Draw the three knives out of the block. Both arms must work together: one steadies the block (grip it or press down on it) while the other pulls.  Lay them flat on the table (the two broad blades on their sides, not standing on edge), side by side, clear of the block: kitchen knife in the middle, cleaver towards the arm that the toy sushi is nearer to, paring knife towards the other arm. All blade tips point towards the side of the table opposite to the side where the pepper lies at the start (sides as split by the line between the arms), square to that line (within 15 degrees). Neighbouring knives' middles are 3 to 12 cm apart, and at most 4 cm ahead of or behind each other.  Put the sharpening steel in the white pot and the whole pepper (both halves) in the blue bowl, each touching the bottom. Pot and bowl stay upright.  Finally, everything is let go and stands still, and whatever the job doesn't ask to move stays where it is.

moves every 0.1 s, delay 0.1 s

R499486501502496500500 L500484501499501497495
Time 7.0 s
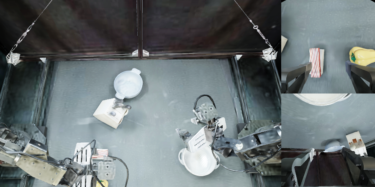C565 R531690303451569554418484445061 L457703272528594521498478598061

R498472501503493501500 L500469503498502495495
R496459502506487503495 L502454512495505488485
R493452502507484504495 L504448521493506482487
R492450503508482505494 L505447529492507479481
R491448502508480506500 L505449532492507479486
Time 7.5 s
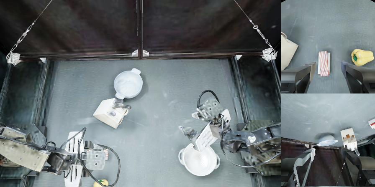C565 R531679303442565549430490430056 L457688277542590514501484599042

R492448502508480506494 L504453536492507479481
R491448502508480506500 L505455538492506478487
R491452503506483505494 L505467539492505480482
R490456504505485506500 L505476538492504482488
R490461503504487506500 L505484534492502485495
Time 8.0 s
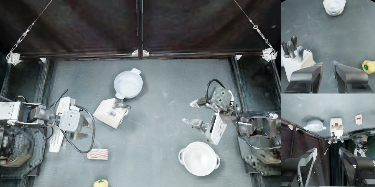C565 R529661304426557536456499410047 L457670294568574500511490599011

R487462505504487506500 L505493534491502485492
R485462507504487505500 L506500534491503485492
R484463508503488506500 L505505534491502486500
R480467511503488506493 L508509534490502486500
R477469513503487506493 L510512533491503485500
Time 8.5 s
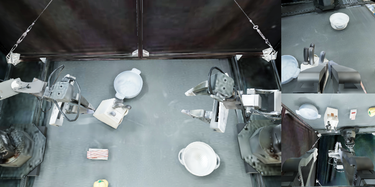C565 R525650307418552523477507403044 L458669310581557489517493598000

R477472514502488506500 L511512531491503486500
R473476518502487507500 L518512517492503487500
R468479521504484507500 L525512504493504487500
R475482517501490506500 L520508497494503491500
R474486518501489506493 L511503495496501495500
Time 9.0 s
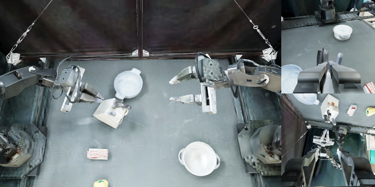C565 R515644314413548507500515401039 L464675320590540481522498598000

R470489519505485506493 L505500495498501497500
R477491518503489506500 L503499496
R478496519503489506500 L503499497
R474501519506485506500 L503499496
R480500516504489505500 L502498497
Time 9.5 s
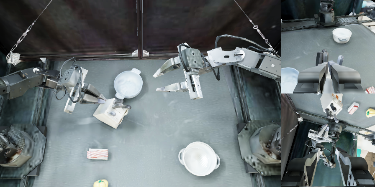C565 R505647321411545491521522405033 L465676320591537480522499598000

R483504514504489506493 L502499497
R482512513506486506493 L501499498
R486508511504489505500 L501500498
R489511509504488505500
R489517508507485506500
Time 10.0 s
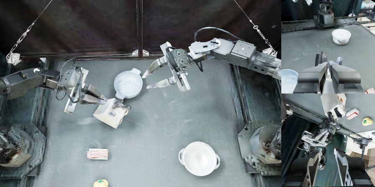C565 R499656326413544476539530413026 L466676319591536479523499597000

R492511507505489505500
R494513506505489505500
R494519505507485506500
R495512505505489505500
R495514504505488505500
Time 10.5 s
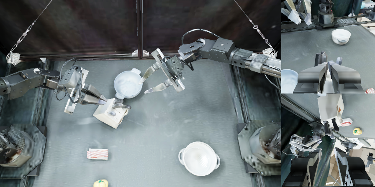C565 R497669327419544461556538427026 L466676319591536479523499597000

R495518505507486506500
R496514505505489505500
R495511505505490505500
R493510503506490505500
R493510502506490505500
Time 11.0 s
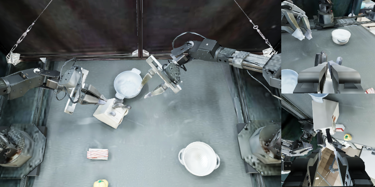C565 R496681328426544449568545442026 L466676319591536479523499597000

R493505501505492504500
R492501500504493504500
R491497498503494504500
R490495496503495504500
R490493495503496504500
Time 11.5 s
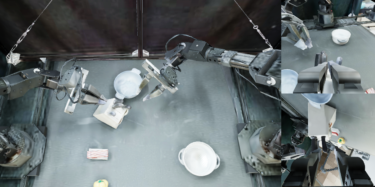C565 R495688328432546443573549452026 L466676319591536479523499597000

R491492496502497504500
R492491497502497504500
R492492497503497504500
R492492497503497504500
R492490498502498504500
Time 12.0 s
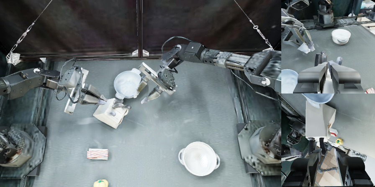C565 R493690326434546441575550457026 L466676319591536479523499597000

R493489499501499504500
R495487500501499504500
R495487500501500504500
R495487500501500504500
R495487501501500503500
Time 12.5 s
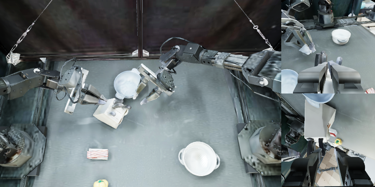C565 R493691326435546440575551458026 L466676319591536479523499597000

R495488500501500503500
R497490499
R499493500
R500494500
R500497500
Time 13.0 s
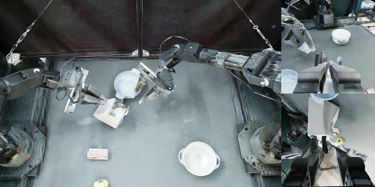C565 R491688326434545440574553458026 L466676319591536479523499597000

hold
hold
hold
R496502497 L502505499
R493503494 L505510498
R490504492 L506515497
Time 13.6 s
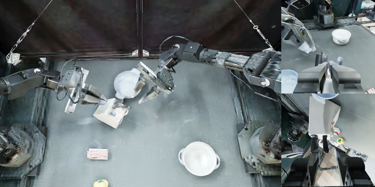C565 R491688326433545440573554458026 L466676319591536479523499597000

R489507492 L506517497
R489509492 L505518498
R489511492 L504518497
R490512493 L501517499
R491512494 L499515498
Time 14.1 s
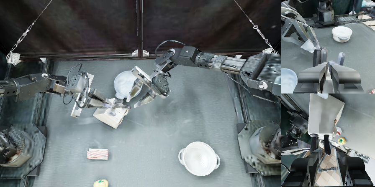C565 R487688322433545440573555459026 L469683319591535479523498597000

R493512495 L497513499
R495510498 L497508499
R496509498 L497507500
R496509498 L497506501
R496509497 L496507500
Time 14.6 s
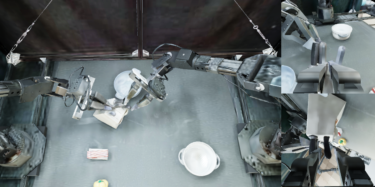C565 R484690320433545441573555459026 L469687318591536479523499597000

R495509497 L495507501
R495509498 L495507502
R497509498 L495507503
R498508498 L496506503
R499508499 L495506503
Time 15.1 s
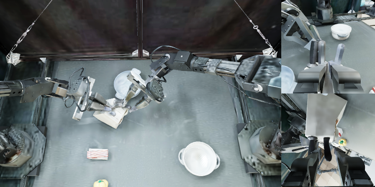C565 R483691319433545440573555459026 L469688318591534478524498597000

R499508500 L495506502
R499507500 L495506502
R499507500 L495506503
R500506500 L496505503
R500503500 L495506502
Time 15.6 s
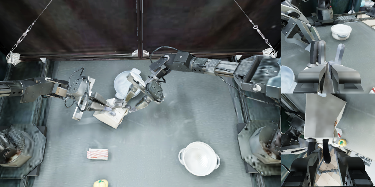C565 R483692318433545440573554459026 L469688318591534478524498597000

L496505503
L496506503
L495506502
L496506503
R500500500500500500474 L495506503
R500501500500500500474 L496506503
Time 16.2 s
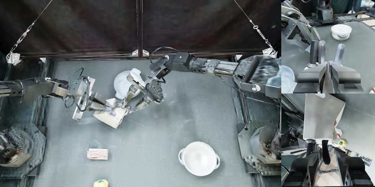C565 R482692319433545441573554458020 L469688318592534478524499597000

R502502499500500499487 L496505503
R502502499500499499487 L496505503
R502502499500500499487 L495506502
R506494496 L495506502
R510486492 L496505503
R513479490 L496506503
R514475490 L496506502
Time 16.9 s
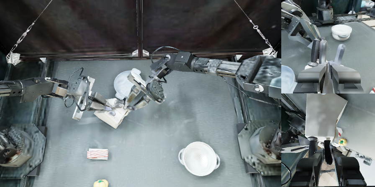C565 R484690318433545441573554459014 L469688318592533478524499597000

R513474489 L496506502
R512473489 L496506502
R512472489 L496506501
R512472490 L496505501
R513471489 L496506502
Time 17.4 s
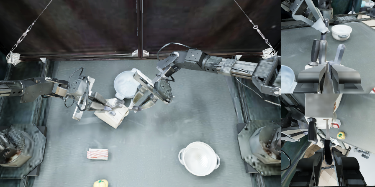C565 R489681314434546441574553459014 L469688318592533478524499597000

R513471488 L496506502
R516473484504500498490 L496506501
R520477480509500494490 L496506501
R518496478515500492490 L496506501
R515514478517500490490 L496506502
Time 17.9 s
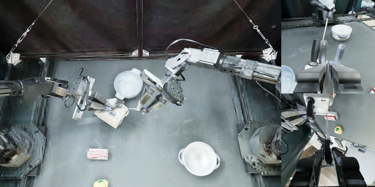C565 R497671307437553444577553464014 L469688318592533478524499597000

R512527480518500489490 L496507501
R511530482519501489490 L496506502
R511531482519501489490 L496506501
R511530482519500489490 L496506501
R511530482519500489490 L496506501
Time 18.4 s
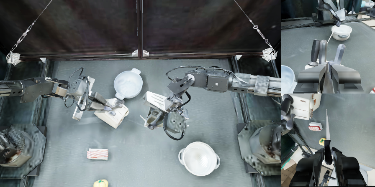C565 R503682298449577462586546479014 L469688318592533478524499597000

R511531484520500490490 L496506501
R511530483520499490490 L496506501
R511530483520499490490 L496506502
R511531483520499489490 L496506502
R510534483519498489490 L496506502
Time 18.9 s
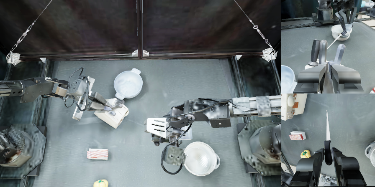C565 R508695290464592488593535492014 L469688318592533478524499597000

R511535484519498488490 L496506502
R511535484520498488490 L496506501
R510534486520498488490 L496506502
R507531486519498489490 L496506502
R501520493513498494490 L496506501
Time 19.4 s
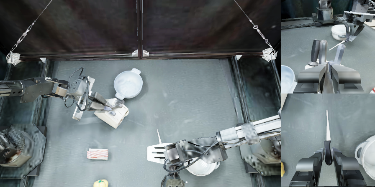C565 R515709283482597516598518501014 L469688318592533478524499597000

R499517496513498493490 L496506501
R498517498514499492490 L496506501
R498513497511500494490 L496506502
R497510497511499495490 L496506501
R496510500511499494490 L496506502
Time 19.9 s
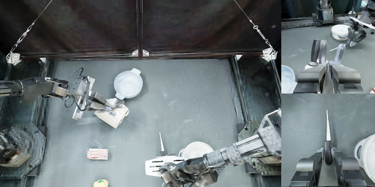C565 R516717281493593535600506506014 L469688318592533478524499597000

R497511501511499494490 L496506502
R496507500507499497490 L496506502
R495505500503500499490 L496506501
R495506500 L496506501
R496507499 L496506501
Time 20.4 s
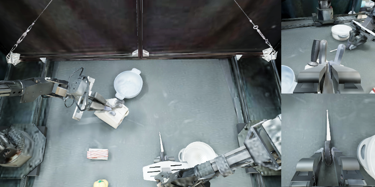C565 R517720281499589546600498507014 L469688318592533478524499597000

R496507500 L496506502
R496507500 L496506501
R496505500 L496506501
R496502500 L496506501
R497503500 L496506501
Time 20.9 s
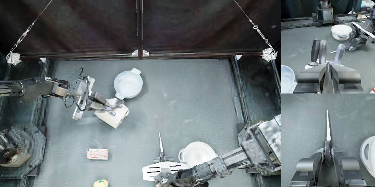C565 R516722281499589546600498506014 L469688318592533478524499597000

R497503499 L496506501
R497502499 L496506501
R497502499 L496506502
R498502500 L496506501
R497502499 L496506502
R497502499500500501517 L496506502
R498503499500500501517 L496506501
R498503500500499500513 L496506501
R500500500500500500500 L496506501
R500500500 L496506501
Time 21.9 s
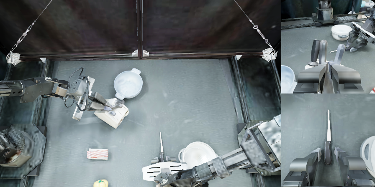C565 R516722281499588547600498506029 L469688318592533478524499597000

L496506501
L496506501
R499488501497500502500 L496506502
R498475503494500504500 L496506501
R493467513488501509500 L496506502
R490466523484502512500 L496506502
R487470531482503513500 L496506501
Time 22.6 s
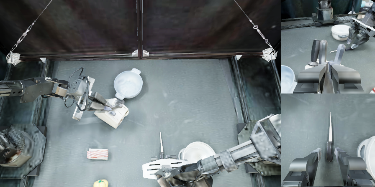C565 R515716282494592538600504506029 L469688318592533478524499597000

R487473533482503514500 L496506501
R487475532481502514500 L496506502
R486475531481502514500 L496506501
R486476531481504514500 L496506502
R486475531481504514500 L496506501
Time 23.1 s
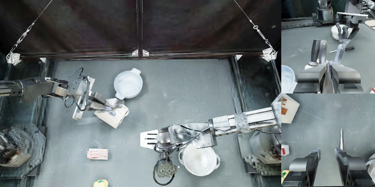C565 R508705295477597511597523501029 L469688318592533478524499597000

R486475531481504514500 L496506501
R485474532481504514500 L496506501
R482471532480504515500 L496506502
R481469532480505515500 L496506502
R481469532480505515500 L496506502
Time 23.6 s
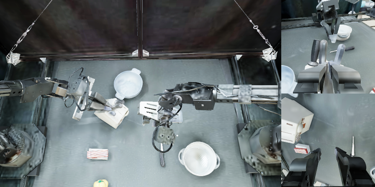C565 R502697308460590484591539489029 L469688318592533478524499597000

R481472532480504514500 L496506502
R482472533480504514500 L496506501
R482472534480504514500 L496506501
R481472533480503514500 L496506502
R480473533480503514500 L496506502
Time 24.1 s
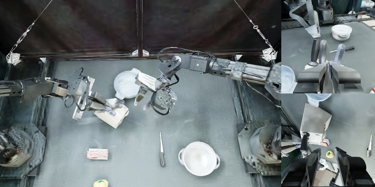C565 R494687321443572461582550472029 L469688318592533478524499597000

R476481522480503515500 L496506502
R472491511481503515500 L496506501
R473499500485502511500 L496506502
R477502494490502508500 L496506502
R485500495495501505500 L496506501
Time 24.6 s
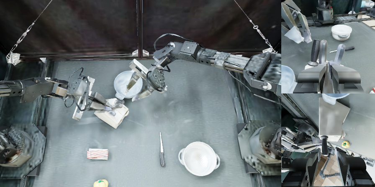C565 R484684327431549447572553455029 L469688318592533478524499597000

R487500494498501503500 L496506501
R488499494 L496506502
R488499495 L496506502
R491497497 L496506502
R492496498 L496506501
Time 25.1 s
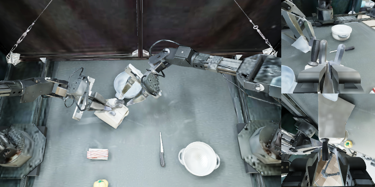C565 R480687324430547446571553453029 L469688318592533478524499597000

R492497498 L496506502
R491497497 L496506501
R490497496 L496506502
R491496497 L496506501
R494495498 L496506502
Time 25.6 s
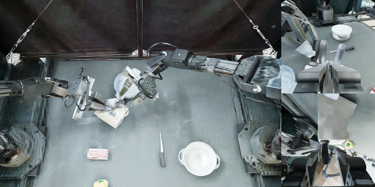C565 R478689322430547446571553453029 L469688318592533478524499597000

R496494499 L496506501
R497493501 L496506501
R497494501 L496506501
R497494500 L496506501
R497494501 L496506501
R497494501 L496506501
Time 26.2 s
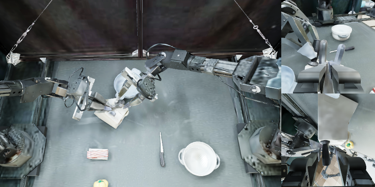C565 R477689321429546446571553453029 L469688318592533478524499597000

R498495501 L496506502
R499498500 L496506502
L496506501
L496506501
L496506501
R500499500500500500471 L496506501
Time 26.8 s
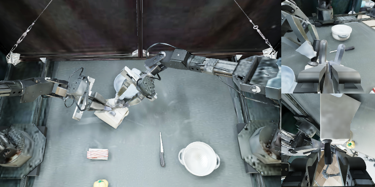C565 R476688322429546447570554453029 L469688318592533478524499597000

R500499500500500500471 L496506502
R501500500500500500485 L496506502
R501500500500499500487 L496506502
R501500500500500500487 L496506502
R500500500500500500487 L496506501
R504492497 L496506502
R509484493 L496506502
R512477491 L496506501
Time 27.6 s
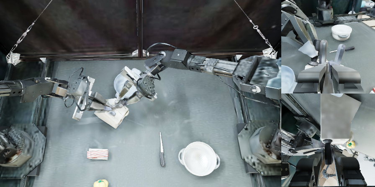C565 R476687321429546447570554453014 L469688318592533478524499597000

R513475489 L496506501
R513476489 L496506501
R513476488 L496506501
R513477489 L496506501
R513477489 L496506501
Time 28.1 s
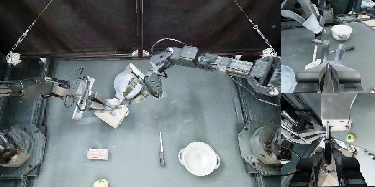C565 R481676318429545447570554453014 L469688318592533478523499597000

R514476488 L496506501
R515475488 L496506501
R520477482501501496490 L496506501
R526482477502501493490 L496506501
R524487478503501493490 L496506501
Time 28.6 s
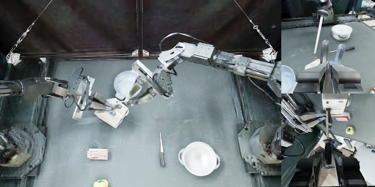C565 R488665313429547447570554454014 L469688318592533478523499597000

R525502478503502491490 L496506501
R527515477504503489490 L496506501
R529522474505503487490 L496506501
R520517482503502491490 L496506501
R521519483503502491490 L496506501
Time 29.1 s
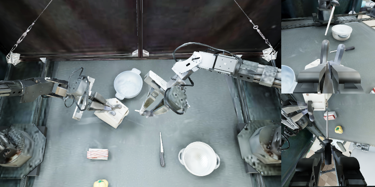C565 R499664302435559452576548456014 L469688318592533478523499597000

R525522481504503489490 L496506501
R529524476505503488490 L496506501
R520518482503502491490 L496506501
R520520483503502491490 L496506501
R524523482504503489490 L496506501
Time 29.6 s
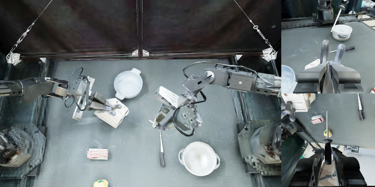C565 R509669294442570458580541457014 L469688318592533478523499597000

R529525476505503487490 L496506501
R520520482504501491490 L496506501
R520520484504501491490 L496506501
R524523483505503489490 L496506501
R529526476506503487490 L496506501
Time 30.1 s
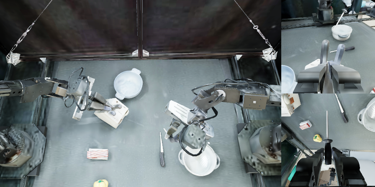C565 R519675286450579465583533456014 L469688318592533478523499597000

R521521482504501491490 L496506501
R521521484504501491490 L496506501
R524523484505503489490 L496506501
R529525477506502488490 L496506501
R521520483505500491490 L496506501
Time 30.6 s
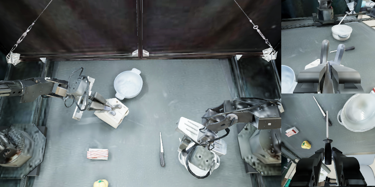C565 R530681277461588473586525455014 L469688318592533478523499597000

R520523486505501490490 L496506501
R522528485506502488490 L496506501
R524531481506502487490 L496506501
R521537485508501485490 L496506501
R516541491509502483490 L496506501
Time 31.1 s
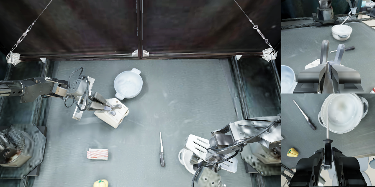C565 R539688269473594480588516454014 L469688318592533478523499597000

R511533497507502487490 L496506501
R506528501507502487490 L496506501
R504528503508503485490 L496506501
R501521502506502488490 L496506501
R500518501504501492490 L496506501
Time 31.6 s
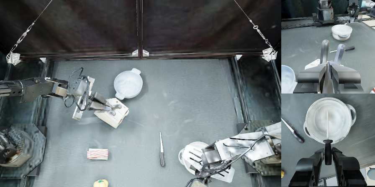C565 R543699267492599491588503452014 L469688318592533478523499597000

R498517501503500495490 L496506501
R498517501503500496490 L496506501
R498512500502500498490 L496506501
R498511500 L496506501
R498511501 L496506501
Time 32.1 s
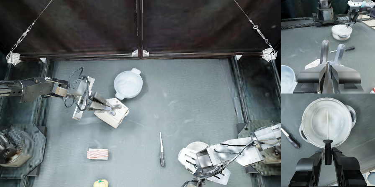C565 R543703267498600494587499451014 L469688318592533478523499597000

R499514501 L496506501
R502515502 L496506501
R503516502 L496506501
R504513502 L496506501
R504511502 L496506501
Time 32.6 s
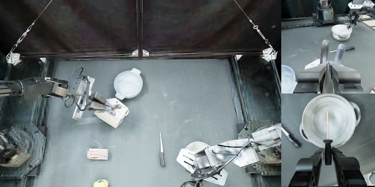C565 R542706267496600494587500451014 L469688318592533478523499597000

R505510502502500497490 L496506501
R505509502 L496506501
R505509502 L496506501
R505509503 L496506501
R503506502 L496506501
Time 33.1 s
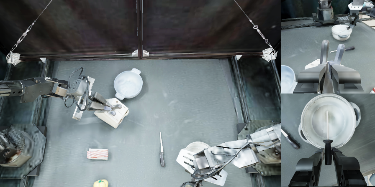C565 R542707267497600495587500451014 L469688318592533478523499597000

R502504502 L496505501
R501502500 L496506501
L496506501
L496506501
L496506501
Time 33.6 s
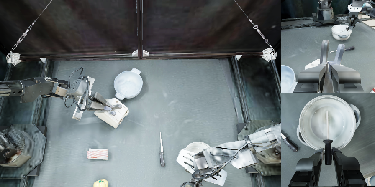C565 R543708267499600496587499451014 L469688318592533478523499597000

L496506501
R500500500500500500516 L496506501
R500500500500500500516 L496506501
R500500500500500500512 L496506501
L496506501
L496506501
L496506500
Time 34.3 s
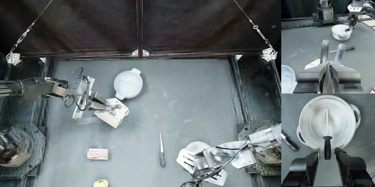C565 R543708267499600496587499451029 L469688318592533478523499597000

L496506501
R497486504498499503500 L496506501
R493471507497499506500 L496506501
R484469517495498510500 L496506501
R474473524494498512500 L496506501
R469477530494499513500 L496506501
R477483521495501510500 L496506501
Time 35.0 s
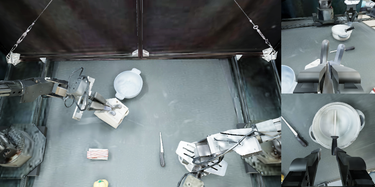C565 R539701273491599490589504455029 L469688318592533478523499597000

R476484520495500511500 L496506501
R472483523495498512500 L496506501
R467481530494499514500 L496506501
R475485523496501510500 L496506501
R476487523495501509500 L496506501
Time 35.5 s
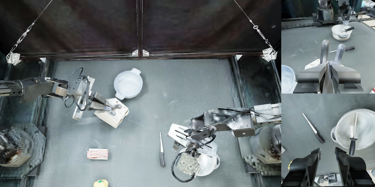C565 R529696283477596482589513457029 L469688318592533478523499597000

R472485524495499511500 L496506501
R468483532494499513500 L496506500
R477487524495501509500 L496506501
R477486523495501509500 L496506501
R473485525495499511500 L496506501
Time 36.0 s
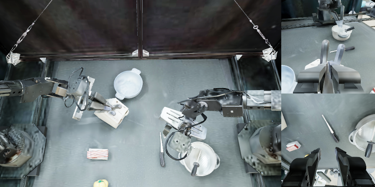C565 R520693292466590474588521457029 L469688318592533478523499597000

R469483532494499513500 L496506501
R477486525496501509500 L496506501
R477485524495500509500 L496506501
R474483525495498511500 L496506501
R471481532494499513500 L496506501
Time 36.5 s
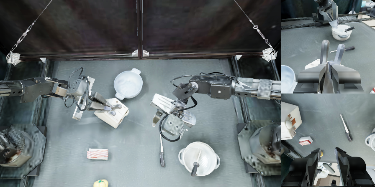C565 R510690301455583466586529458029 L469688318592533478523499597000

R479485526495501509500 L496506501
R478484525495500509500 L496506501
R474483527495499511500 L496506501
R471480533495499513500 L496506501
R479483526496500510500 L496506501
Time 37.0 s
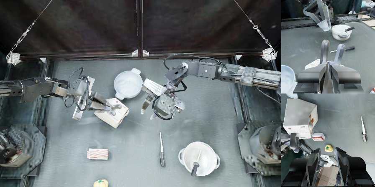C565 R500686312446573458583537458029 L469688318592533478523499597000

R478483524496500510500 L496506501
R473482526495498512500 L496506501
R471481529494498514500 L496506501
R470488522493499516500 L496506501
R468494511493498518500 L496506501
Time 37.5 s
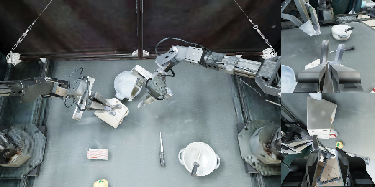C565 R489683321437560451578545456029 L469688318592533478523499597000

R477494504495499513500 L496506501
R482495498496499509500 L496506501
R483496494497500508500 L496506501
R486495494499500506500 L496506501
R487495493500500504500 L496506501
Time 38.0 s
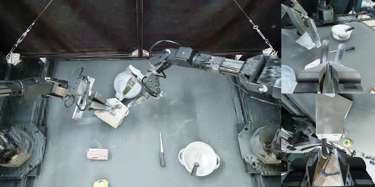C565 R481686321431547446572552453029 L469688318592533478523499597000

R488496494500500503500 L496506501
R488494495500500503500 L496506501
R491491497501500503500 L496506501
R491491498501500503500 L496506501
R491491496501499503500 L496506501
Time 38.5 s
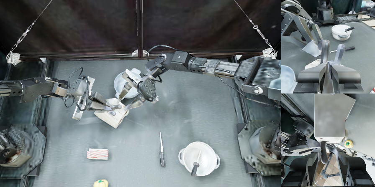C565 R478689319430547446571552453029 L469688318592533478523499597000

R490493493500499503500 L496506501
R490493492500499503500 L496506501
R490493492500499503500 L496506501
R492491493501498503500 L496506501
R494490493501498503500 L496506501
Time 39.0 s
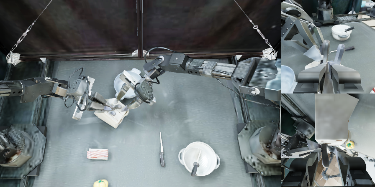C565 R475690319429546446571552452029 L469688318592533478524499597000

R496490494501498503500 L496506501
R496490495501498503500 L496506501
R496490495 L496505502
R496490495 L496506501
R497492497 L496506501
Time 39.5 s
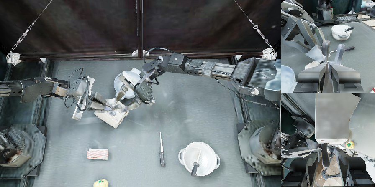C565 R475689318430546446571553453029 L469688318592533478524499597000

R498493500 L496506501
R499494503 L496506501
R500495504 L496506501
R501497503 L496506501
R500498503 L496506501
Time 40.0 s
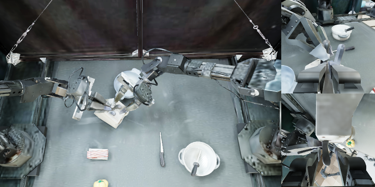C565 R474688316430545445571554454029 L469688318592533478523499597000

R501498503 L496506501
R500498502 L496506501
R501497502 L496506501
R500498502 L496506501
R500499502 L496506501
L496506501
L496506501
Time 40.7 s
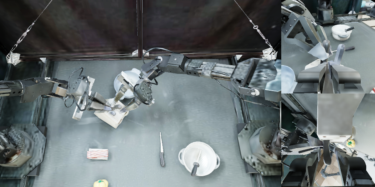C565 R474688317430545445570554454029 L469688318592533478523499597000

L496506501
R500499500500501500471 L496506501
R500500500500501500471 L496506501
R500500499500500500485 L496506501
R501502498499499499488 L496506501
R501502498499500499488 L496506501
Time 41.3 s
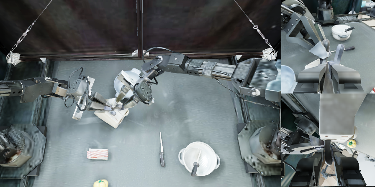C565 R474687317429545446570555454013 L469688318592533478523499597000

R500502499500500499488 L496506501
R505494496 L496506501
R510487494 L496506501
R513481491 L496506501
R514480491 L496506501
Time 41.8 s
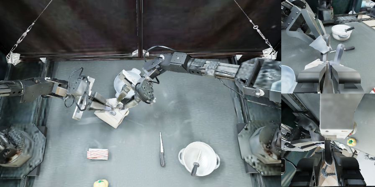C565 R475684316429545446570555454013 L469688318592533478523499597000

R514480490 L496506501
R515481490 L496506501
R514480490 L496506501
R514481491 L496506501
R515480490 L496506501
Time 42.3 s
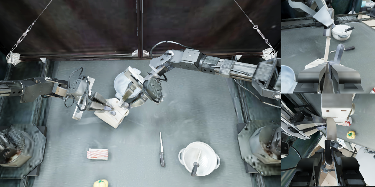C565 R481673313429545446570555454013 L469688318592533478523499597000

R516478490 L496506501
R519482484503499496490 L496506501
R521488480508499493490 L496506501
R516508477514498490490 L496506501
R510526476517498488490 L496506501
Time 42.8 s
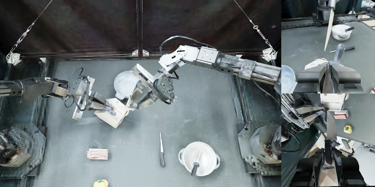C565 R488664308431551449572555458013 L469688318592533478523499597000

R507538477518498486490 L496506501
R506541479518498486490 L496506501
R506540480519498487490 L496506501
R506540480519498487490 L496506501
R506540480519497487490 L496506501
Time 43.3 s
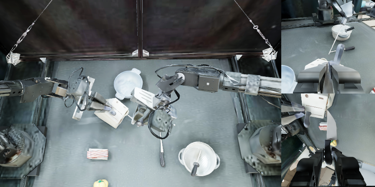C565 R492677299444575465583550475013 L469688318592533478523499597000

R506540480520497487490 L496506501
R506543482520497486490 L496506501
R506546481520497486490 L496506501
R507546481520497486490 L496506501
R506544482520496486490 L496506501
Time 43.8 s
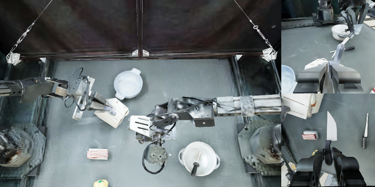C565 R495690290460591489591539490013 L469688318592533478523499597000

R506544482520496485490 L496506501
R504541482521496486490 L496506501
R502538484521496487490 L496506501
R501537485520496488490 L496506500
R500525491513496492490 L496506501
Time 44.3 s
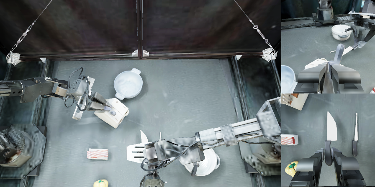C565 R499706282479597516598521502013 L469688318592533478523499597000

R500522495514496492490 L496506501
R499522498516497490490 L496506501
R499518497513497492490 L496506501
R499517497512497492490 L496506500
R498516501512498492490 L496506501
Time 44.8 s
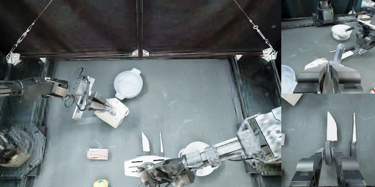C565 R499714280490593534599507508013 L469688318592533478523499597000

R499516501513498492490 L496506501
R499512500509497495490 L496506501
R498509499505497498490 L496506500
R497510500502498499490 L496506501
R498512500 L496506501
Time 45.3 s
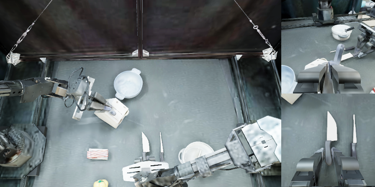C565 R499718280497589545600499509013 L469688318592533478523499597000

R498512500 L496506501
R498511500 L496506501
R499509501 L496506501
R499507501 L496506500
R499506501 L496506501
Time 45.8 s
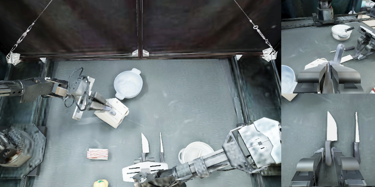C565 R499720280496589545600499509013 L469688318592533478523499597000

R500506501 L496506501
R500505501 L496506501
R500504500 L496506501
R500503499 L496506501
R500502500 L496506501
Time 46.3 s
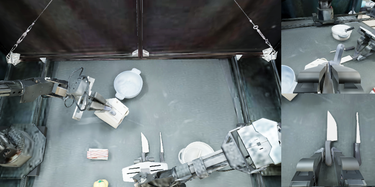C565 R499721280496589546599499510013 L469688318592533478523499597000

L496506501
L496506501
L496506501
L497505501
L496506501
L496506501
R500500500500500500517 L496506501
R500500500500500500517 L496506501
R500500500501500500513 L496506501
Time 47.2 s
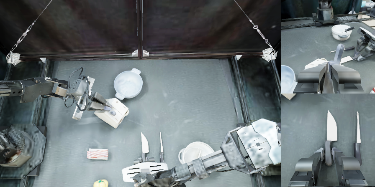C565 R499722280496589546599499510021 L469688318592533478523499597000

L496506501
L496506501
L496506501
L496506501
R499487500497500502500 L496506502
R499476500494501504500 L496505501
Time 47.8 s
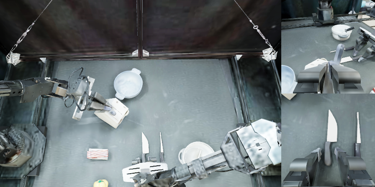C565 R499722280497589546599498511028 L469688318592533478523499597000

R496468508488501508500 L496506501
R495467517483502511500 L496506501
R494470526481503512500 L496506501
R494473528481504513500 L496506501
R494476528481504513500 L496506501
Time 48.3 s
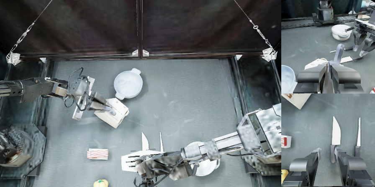C565 R496711284485595527599513509029 L469688318592533478523499597000

R494477526481503513500 L496506501
R494476526481503513500 L496506501
R494476527480504513500 L496506501
R494476527480504512500 L496506501
R494477526480504512500 L496506500
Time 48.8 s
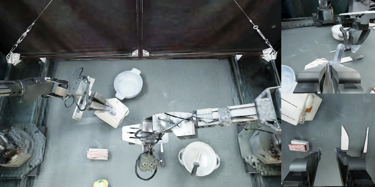C565 R491701295468595499595532500028 L469688318592533478523499597000

R494476526480505512500 L496506501
R494476525479505513500 L496506502
R493475526479505513500 L496506500
R493475526479505513500 L496506501
R491473526479505513500 L496506501
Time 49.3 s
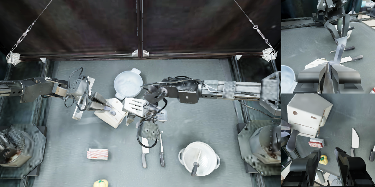C565 R488692306452584474588546485028 L469688318592533478523499597000

R490472526479504513500 L496506501
R488475527479504513500 L496506501
R487476527479504513500 L496506501
R481485518479504513500 L496506501
R476494508479504513500 L496506501
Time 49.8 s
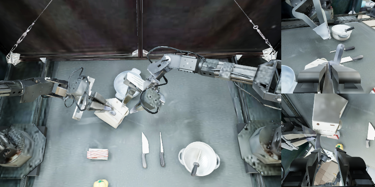C565 R483683316437562454577554467029 L469688318592533478523499597000

R476502498483503509500 L496506501
R480506494488502506500 L496506501
R487503494493502504500 L496506501
R489502494497501503500 L496506501
R489503494 L496506502
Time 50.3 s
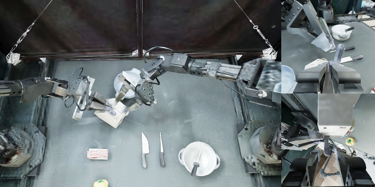C565 R475684315430547446571554455029 L469688318592533478523499597000

R489504494 L496506501
R492501496 L496506501
R493500497 L496506501
R493500498 L496507500
R493501497 L496506500
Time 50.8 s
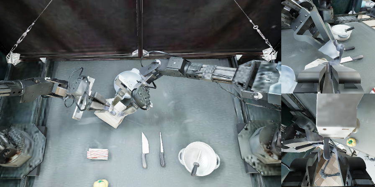C565 R472686312430546446571555455029 L469688318592533478523499597000

R492501496 L496506501
R493500496 L496506501
R495500498 L496506501
R497499500 L496506501
R498498501 L496506501
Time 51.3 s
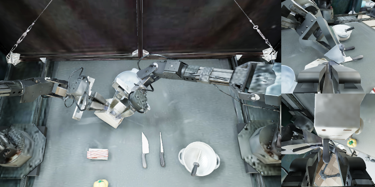C565 R470688310430546446571555455029 L469688318592533478523499597000

R498498502 L496506501
R498497502 L496506501
R498498502 L496506502
R499499502 L496506500
L496506501
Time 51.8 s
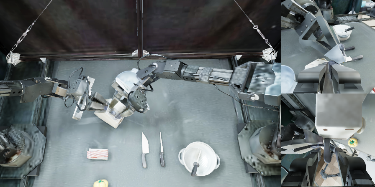C565 R470687310429545446570555454029 L469688318592533478523499597000

L496506501
L496506501
L496506501
L496506501
R500500500500500500472 L496506501
R500500500500500500472 L496506501
R500500501500500500485 L496506501
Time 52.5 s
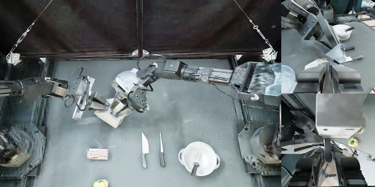C565 R469687310429545446570555454014 L469688318592533478523499597000

R501500500500500499488 L496506501
R500500499500500499488 L496505501
R500500500500500500488 L496506501
R505492497 L496506500
R509485494 L496506501
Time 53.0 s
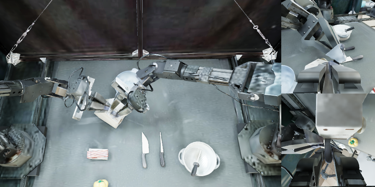C565 R469687311429545446570554454013 L469688318592533478523499597000

R512477490 L496506501
R514473489 L496506500
R514473488 L496506501
R515474488 L496506500
R515474488 L496507501
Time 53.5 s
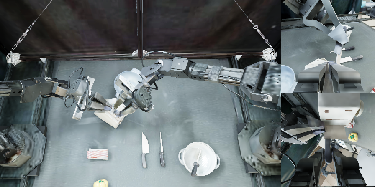C565 R473679308429545446570554454013 L469688318592533478523499597000

R515474487 L496506501
R515473485 L496506501
R516472485 L496506501
R517474478505499496490 L496506500
R518477473510499493490 L496506501
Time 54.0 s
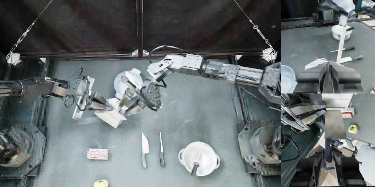C565 R479668305429546447570554454013 L469688318592533478523499597000

R511495465515498490490 L496506501
R504512463517497489490 L496506501
R499523465519497488490 L498499501
R497523467520497489490 L499492500
R496523470520497490490 L498485501501501503514
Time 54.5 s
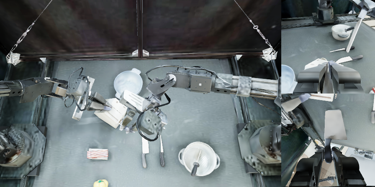C565 R483670291440568458580550467013 L468688318591534478523500597000

R495527471520497489490 L498478501502502502505
R494532474520497488490 L492475495507508503506
R495534478521497489490 L486477489512513506500
R496536482520497489490 L481487482514515508513
R496537485520497489490 L479497475515516509509
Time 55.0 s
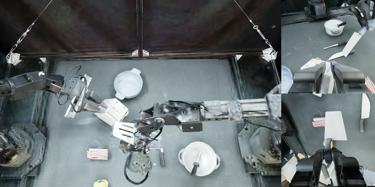C565 R482683280456587479590542484013 L464683314585545472533496594010

R497539491520497488490 L478502471514517510513
R498539493520497488490 L477504468514518510509
R499539497520497488490 L476507467513518511514
R498538499520497489490 L475509466513517511510
R498537499520497489490 L475509467513517511513
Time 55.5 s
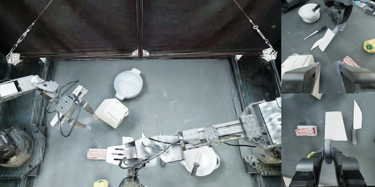C565 R483700277474596505597526497013 L454684301567564464557486581031

R498536499520496489490 L475510468513517511509
R499530500520496489490 L474510468513517511513
R499525499520497489490 L474510469513517511509
R498519499519497489490 L474510469513517511513
R498517499519497488490 L475509469514517511510
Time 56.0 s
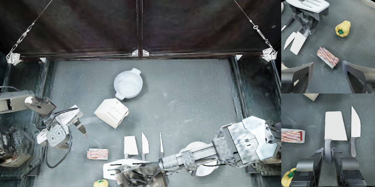C565 R483715277491594533600507506013 L443689286544582463578485561052

R498516499513497493490 L475510469514518511506
R498514499507498498490 L476509471513517510500
R497508500503498500490 L485505482509511506500
R497501500 L489505484508509505500
R497498500 L492505485507508505500
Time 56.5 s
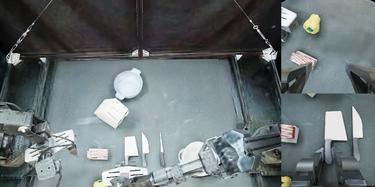C565 R483722277499589545600497508013 L433693274522593470592490539059

R498498499 L492505482507510505500
R498498499 L497502486506508504500
R498497499 L502501488505506503500
R498497499 L505501490504506502500
R498497499 L506501491504505501500
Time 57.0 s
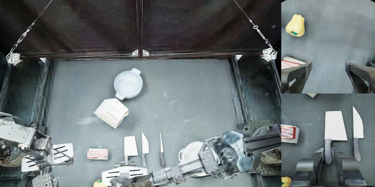C565 R483722277498589546600498508013 L430697268510597476596496527059

L507500492504504501500
L506499492503504501500
L506499493502503501500
L506499493502503501500
L506499493503503500500
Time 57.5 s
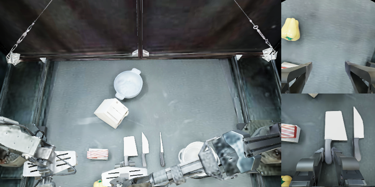C565 R482722277498589546600498509013 L430698265505598480598499521059

L506498494
L506497496
L506497498
L506497498
L506496498
L506496498
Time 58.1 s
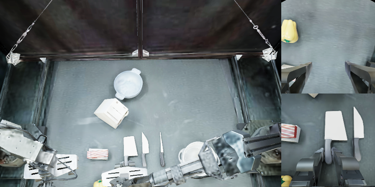C565 R482722277498589546600498509013 L430699264503598483598500518059

L504497498
L503498498
L501499499
hold
hold
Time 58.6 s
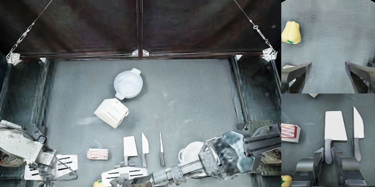C565 R482722277498589546600498509013 L431698263504598482598499518059

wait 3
R500499500500500500520
R500499500500500500520
R500500501500500501515
hold
hold
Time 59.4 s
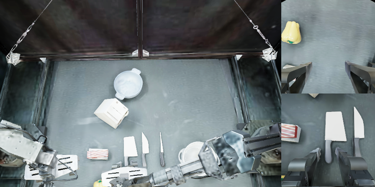C565 R482722277497589546600498509032 L431698263504598483598499518059

hold
R502500500
hold
hold
R501485500
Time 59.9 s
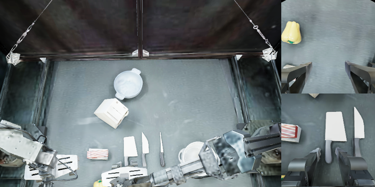C565 R482722277497589546600498509032 L431698263505598482598499518059

R501470500
R500471500
R509472497
R517470495
R525469494
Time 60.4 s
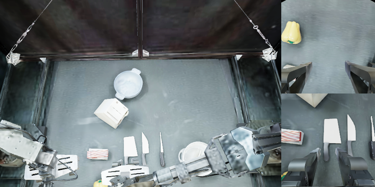C565 R484712277497588547600499509032 L431698263505598482598499518059

R518481495
R523488495 L510501497
R532491495 L520502494
R538489493 L526502492
R528493494 L520501493
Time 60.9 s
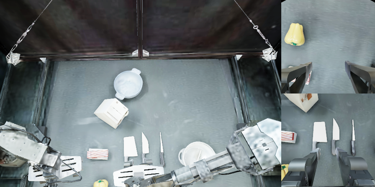C565 R496702276497588547600499509032 L435698262504598483598499518059

R529494493 L525502492
R533493495 L533502489
R538491494 L539502487
R529495494 L529502491
R529495494 L526506492
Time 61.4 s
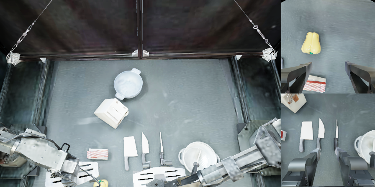C565 R510696274496588546600500509032 L448699258504598483598499519059

R534495495 L526510492
R539492493 L529512491
R528496495 L522509494
R527497495 L513516495
R529498496500501497500 L507523497
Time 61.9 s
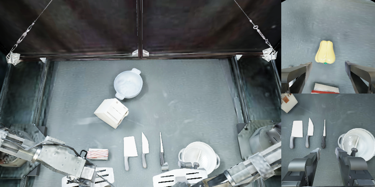C565 R523691272495589546600501510032 L458704255504598483598499518059

R522500497 L504519498
R511503497 L500518499
R504507499 L497520500
R502507500 L496516500
R501507500 L496515500
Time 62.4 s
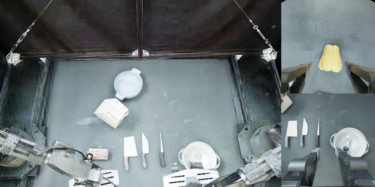C565 R529689271495589545600501509032 L461712254506598482598498519059

R502507499 L495515500
R501506500 L495515500
R501506500 L495510500
R500504500 L494509499
R500503500 L495508499
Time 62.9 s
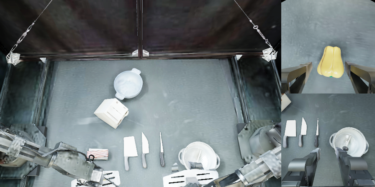C565 R530690271497589546600499509032 L461716254506598482598498520059

L495509499
L495509500
L495509500
L495509500
L495507500
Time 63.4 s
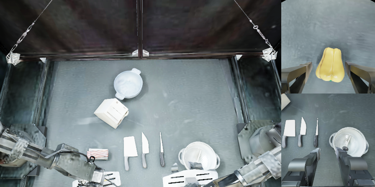C565 R530690271497589546600499509032 L461719253506598482598498519059

L494504500
L494503500
L494502500
L495502501
L494502501
L496501500
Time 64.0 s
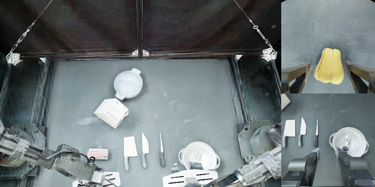C565 R530690271497589546600499509032 L460721253505598482598498519059

L498500500
hold
hold
hold
L500499500500499500460
L500499500500500500460
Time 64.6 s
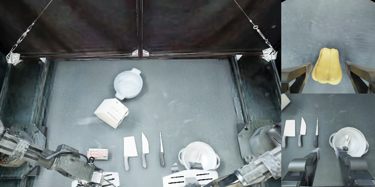C565 R530690271497589546600499509032 L460721253504598482598499518054

L500499500500500500460
L500499500500500500460
L500499500500500500460
L500483502
L500467503
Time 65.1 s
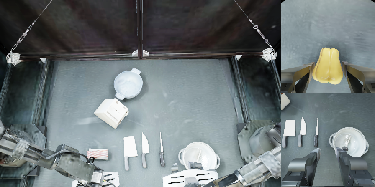C565 R530690271497589546600499509032 L459720254504598483598499518048

L503448505
L506437507
L508432513
L510432518
L513435525
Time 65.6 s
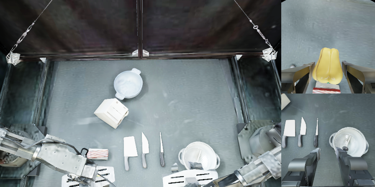C565 R530690271497589546600499509032 L458698257502598483599501517048

L514437530
L514452534
L514466537
L515475538
L512482527
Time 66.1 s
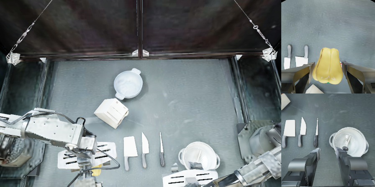C565 R530690271497589546600499509032 L461678270503598483598500517048

L512488528
L513492532
L516493540
L513496531
L513497530
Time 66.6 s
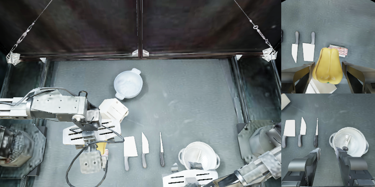C565 R530690271497589546600499509032 L464673284504598483598499518048

L514498533
L515499541
L512499532
L512500531
L514499534
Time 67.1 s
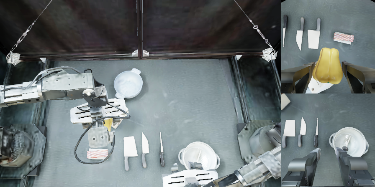C565 R530690271497589546600499509032 L467673298504598483598500518048

L515499541
L511499533
L511500532
L513499535
L514499542
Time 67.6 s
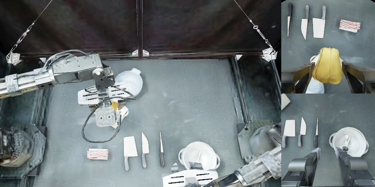C565 R530690271497589546600499509032 L470673310503598483598500518048

L510499533
L510501533
L512502536
L514503542
L509502534
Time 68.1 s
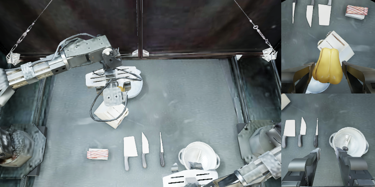C565 R530690271497589546600499509032 L475674326503598482598500517048

L509506532
L511511534
L513515539
L509511531
L507516525
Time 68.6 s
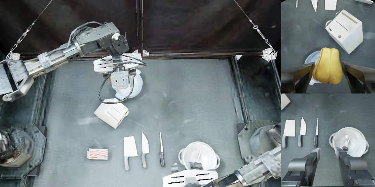C565 R530690271497589546600499509032 L478678340503598482598500518048

L507524522
L508532524
L506522520
L504525518
L506529516
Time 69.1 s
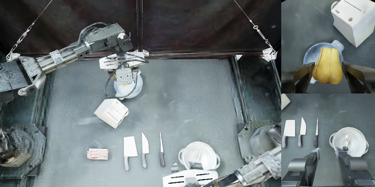C565 R530690271497589546600499509032 L480689348503598482598500518048

L505537517
L501527512
L500529508
L500532506
L500527505
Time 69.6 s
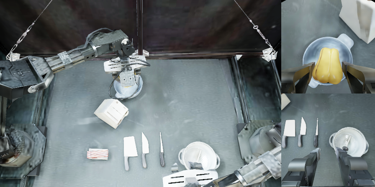C565 R530690271497589546600499509032 L482702353504598483598499518048

L499524504
L498522504
L498518503
L498516503
L499514503
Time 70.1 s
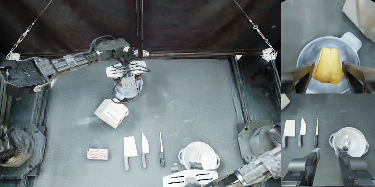C565 R530690271497589546600499509032 L482711353504598483598499518048

L499514503
L499510503
L498509502
L498508502
L499508502
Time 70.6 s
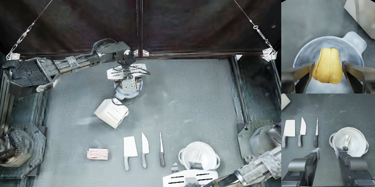C565 R530690271497589546600499509032 L482715353504598483598499518048

L499507502
L498508502
L498508502
L499506502
L499504503
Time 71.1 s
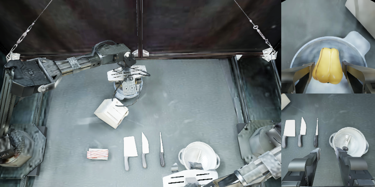C565 R530690271497589546600499509032 L482718353504598483598499518048

L499502502
L498502502
L498502502
L499501502
L499501502
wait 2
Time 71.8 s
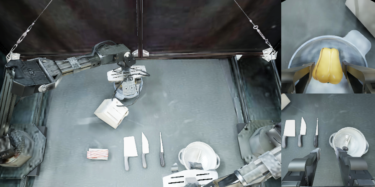C565 R530690271497589546600499509032 L482719354504598483598499518048

hold
hold
L501499500500500500514
L500500501500499500510
L501499500500500500508
hold
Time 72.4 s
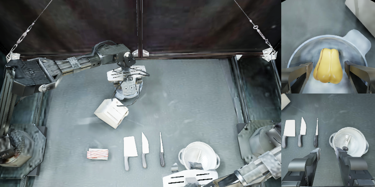C565 R530690271497589546600499509032 L482719354504598483598499518057

hold
hold
L501484502
L501470503
L498451505
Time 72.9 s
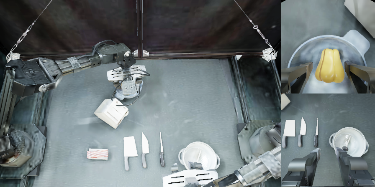C565 R530690271497589546600499509032 L481718353503598482598501518057

L497436505
L487434499
L477438493
L475451491
L476463490
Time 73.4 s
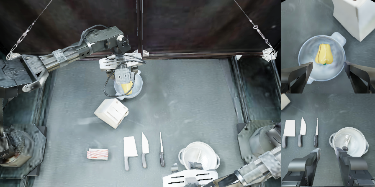C565 R530690271497589546600499509032 L477695353504598482598499518057

L484480494
L491490497
L495497498
L496498498
L497497498
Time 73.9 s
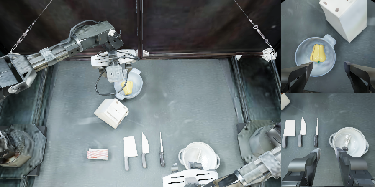C565 R530690271497589546600499509032 L473689351504598482598499518057

L498497500
hold
hold
hold
hold
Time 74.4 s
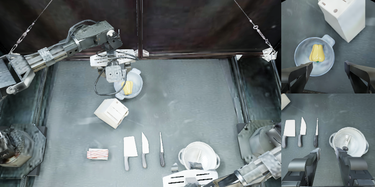C565 R530690271497589546600499509032 L472688350504598483598499518057

hold
hold
hold
hold
hold
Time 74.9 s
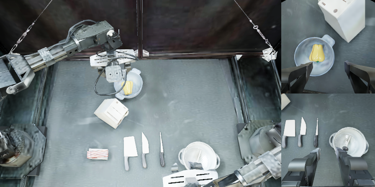C565 R530690271497589546600499509032 L472688350504598483598499518057

hold
hold
hold
hold
hold
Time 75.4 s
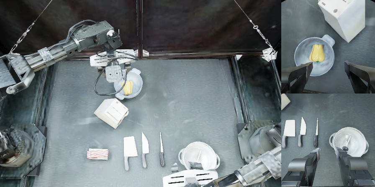C565 R530690271497589546600499509032 L472688350504598483598499518057

done
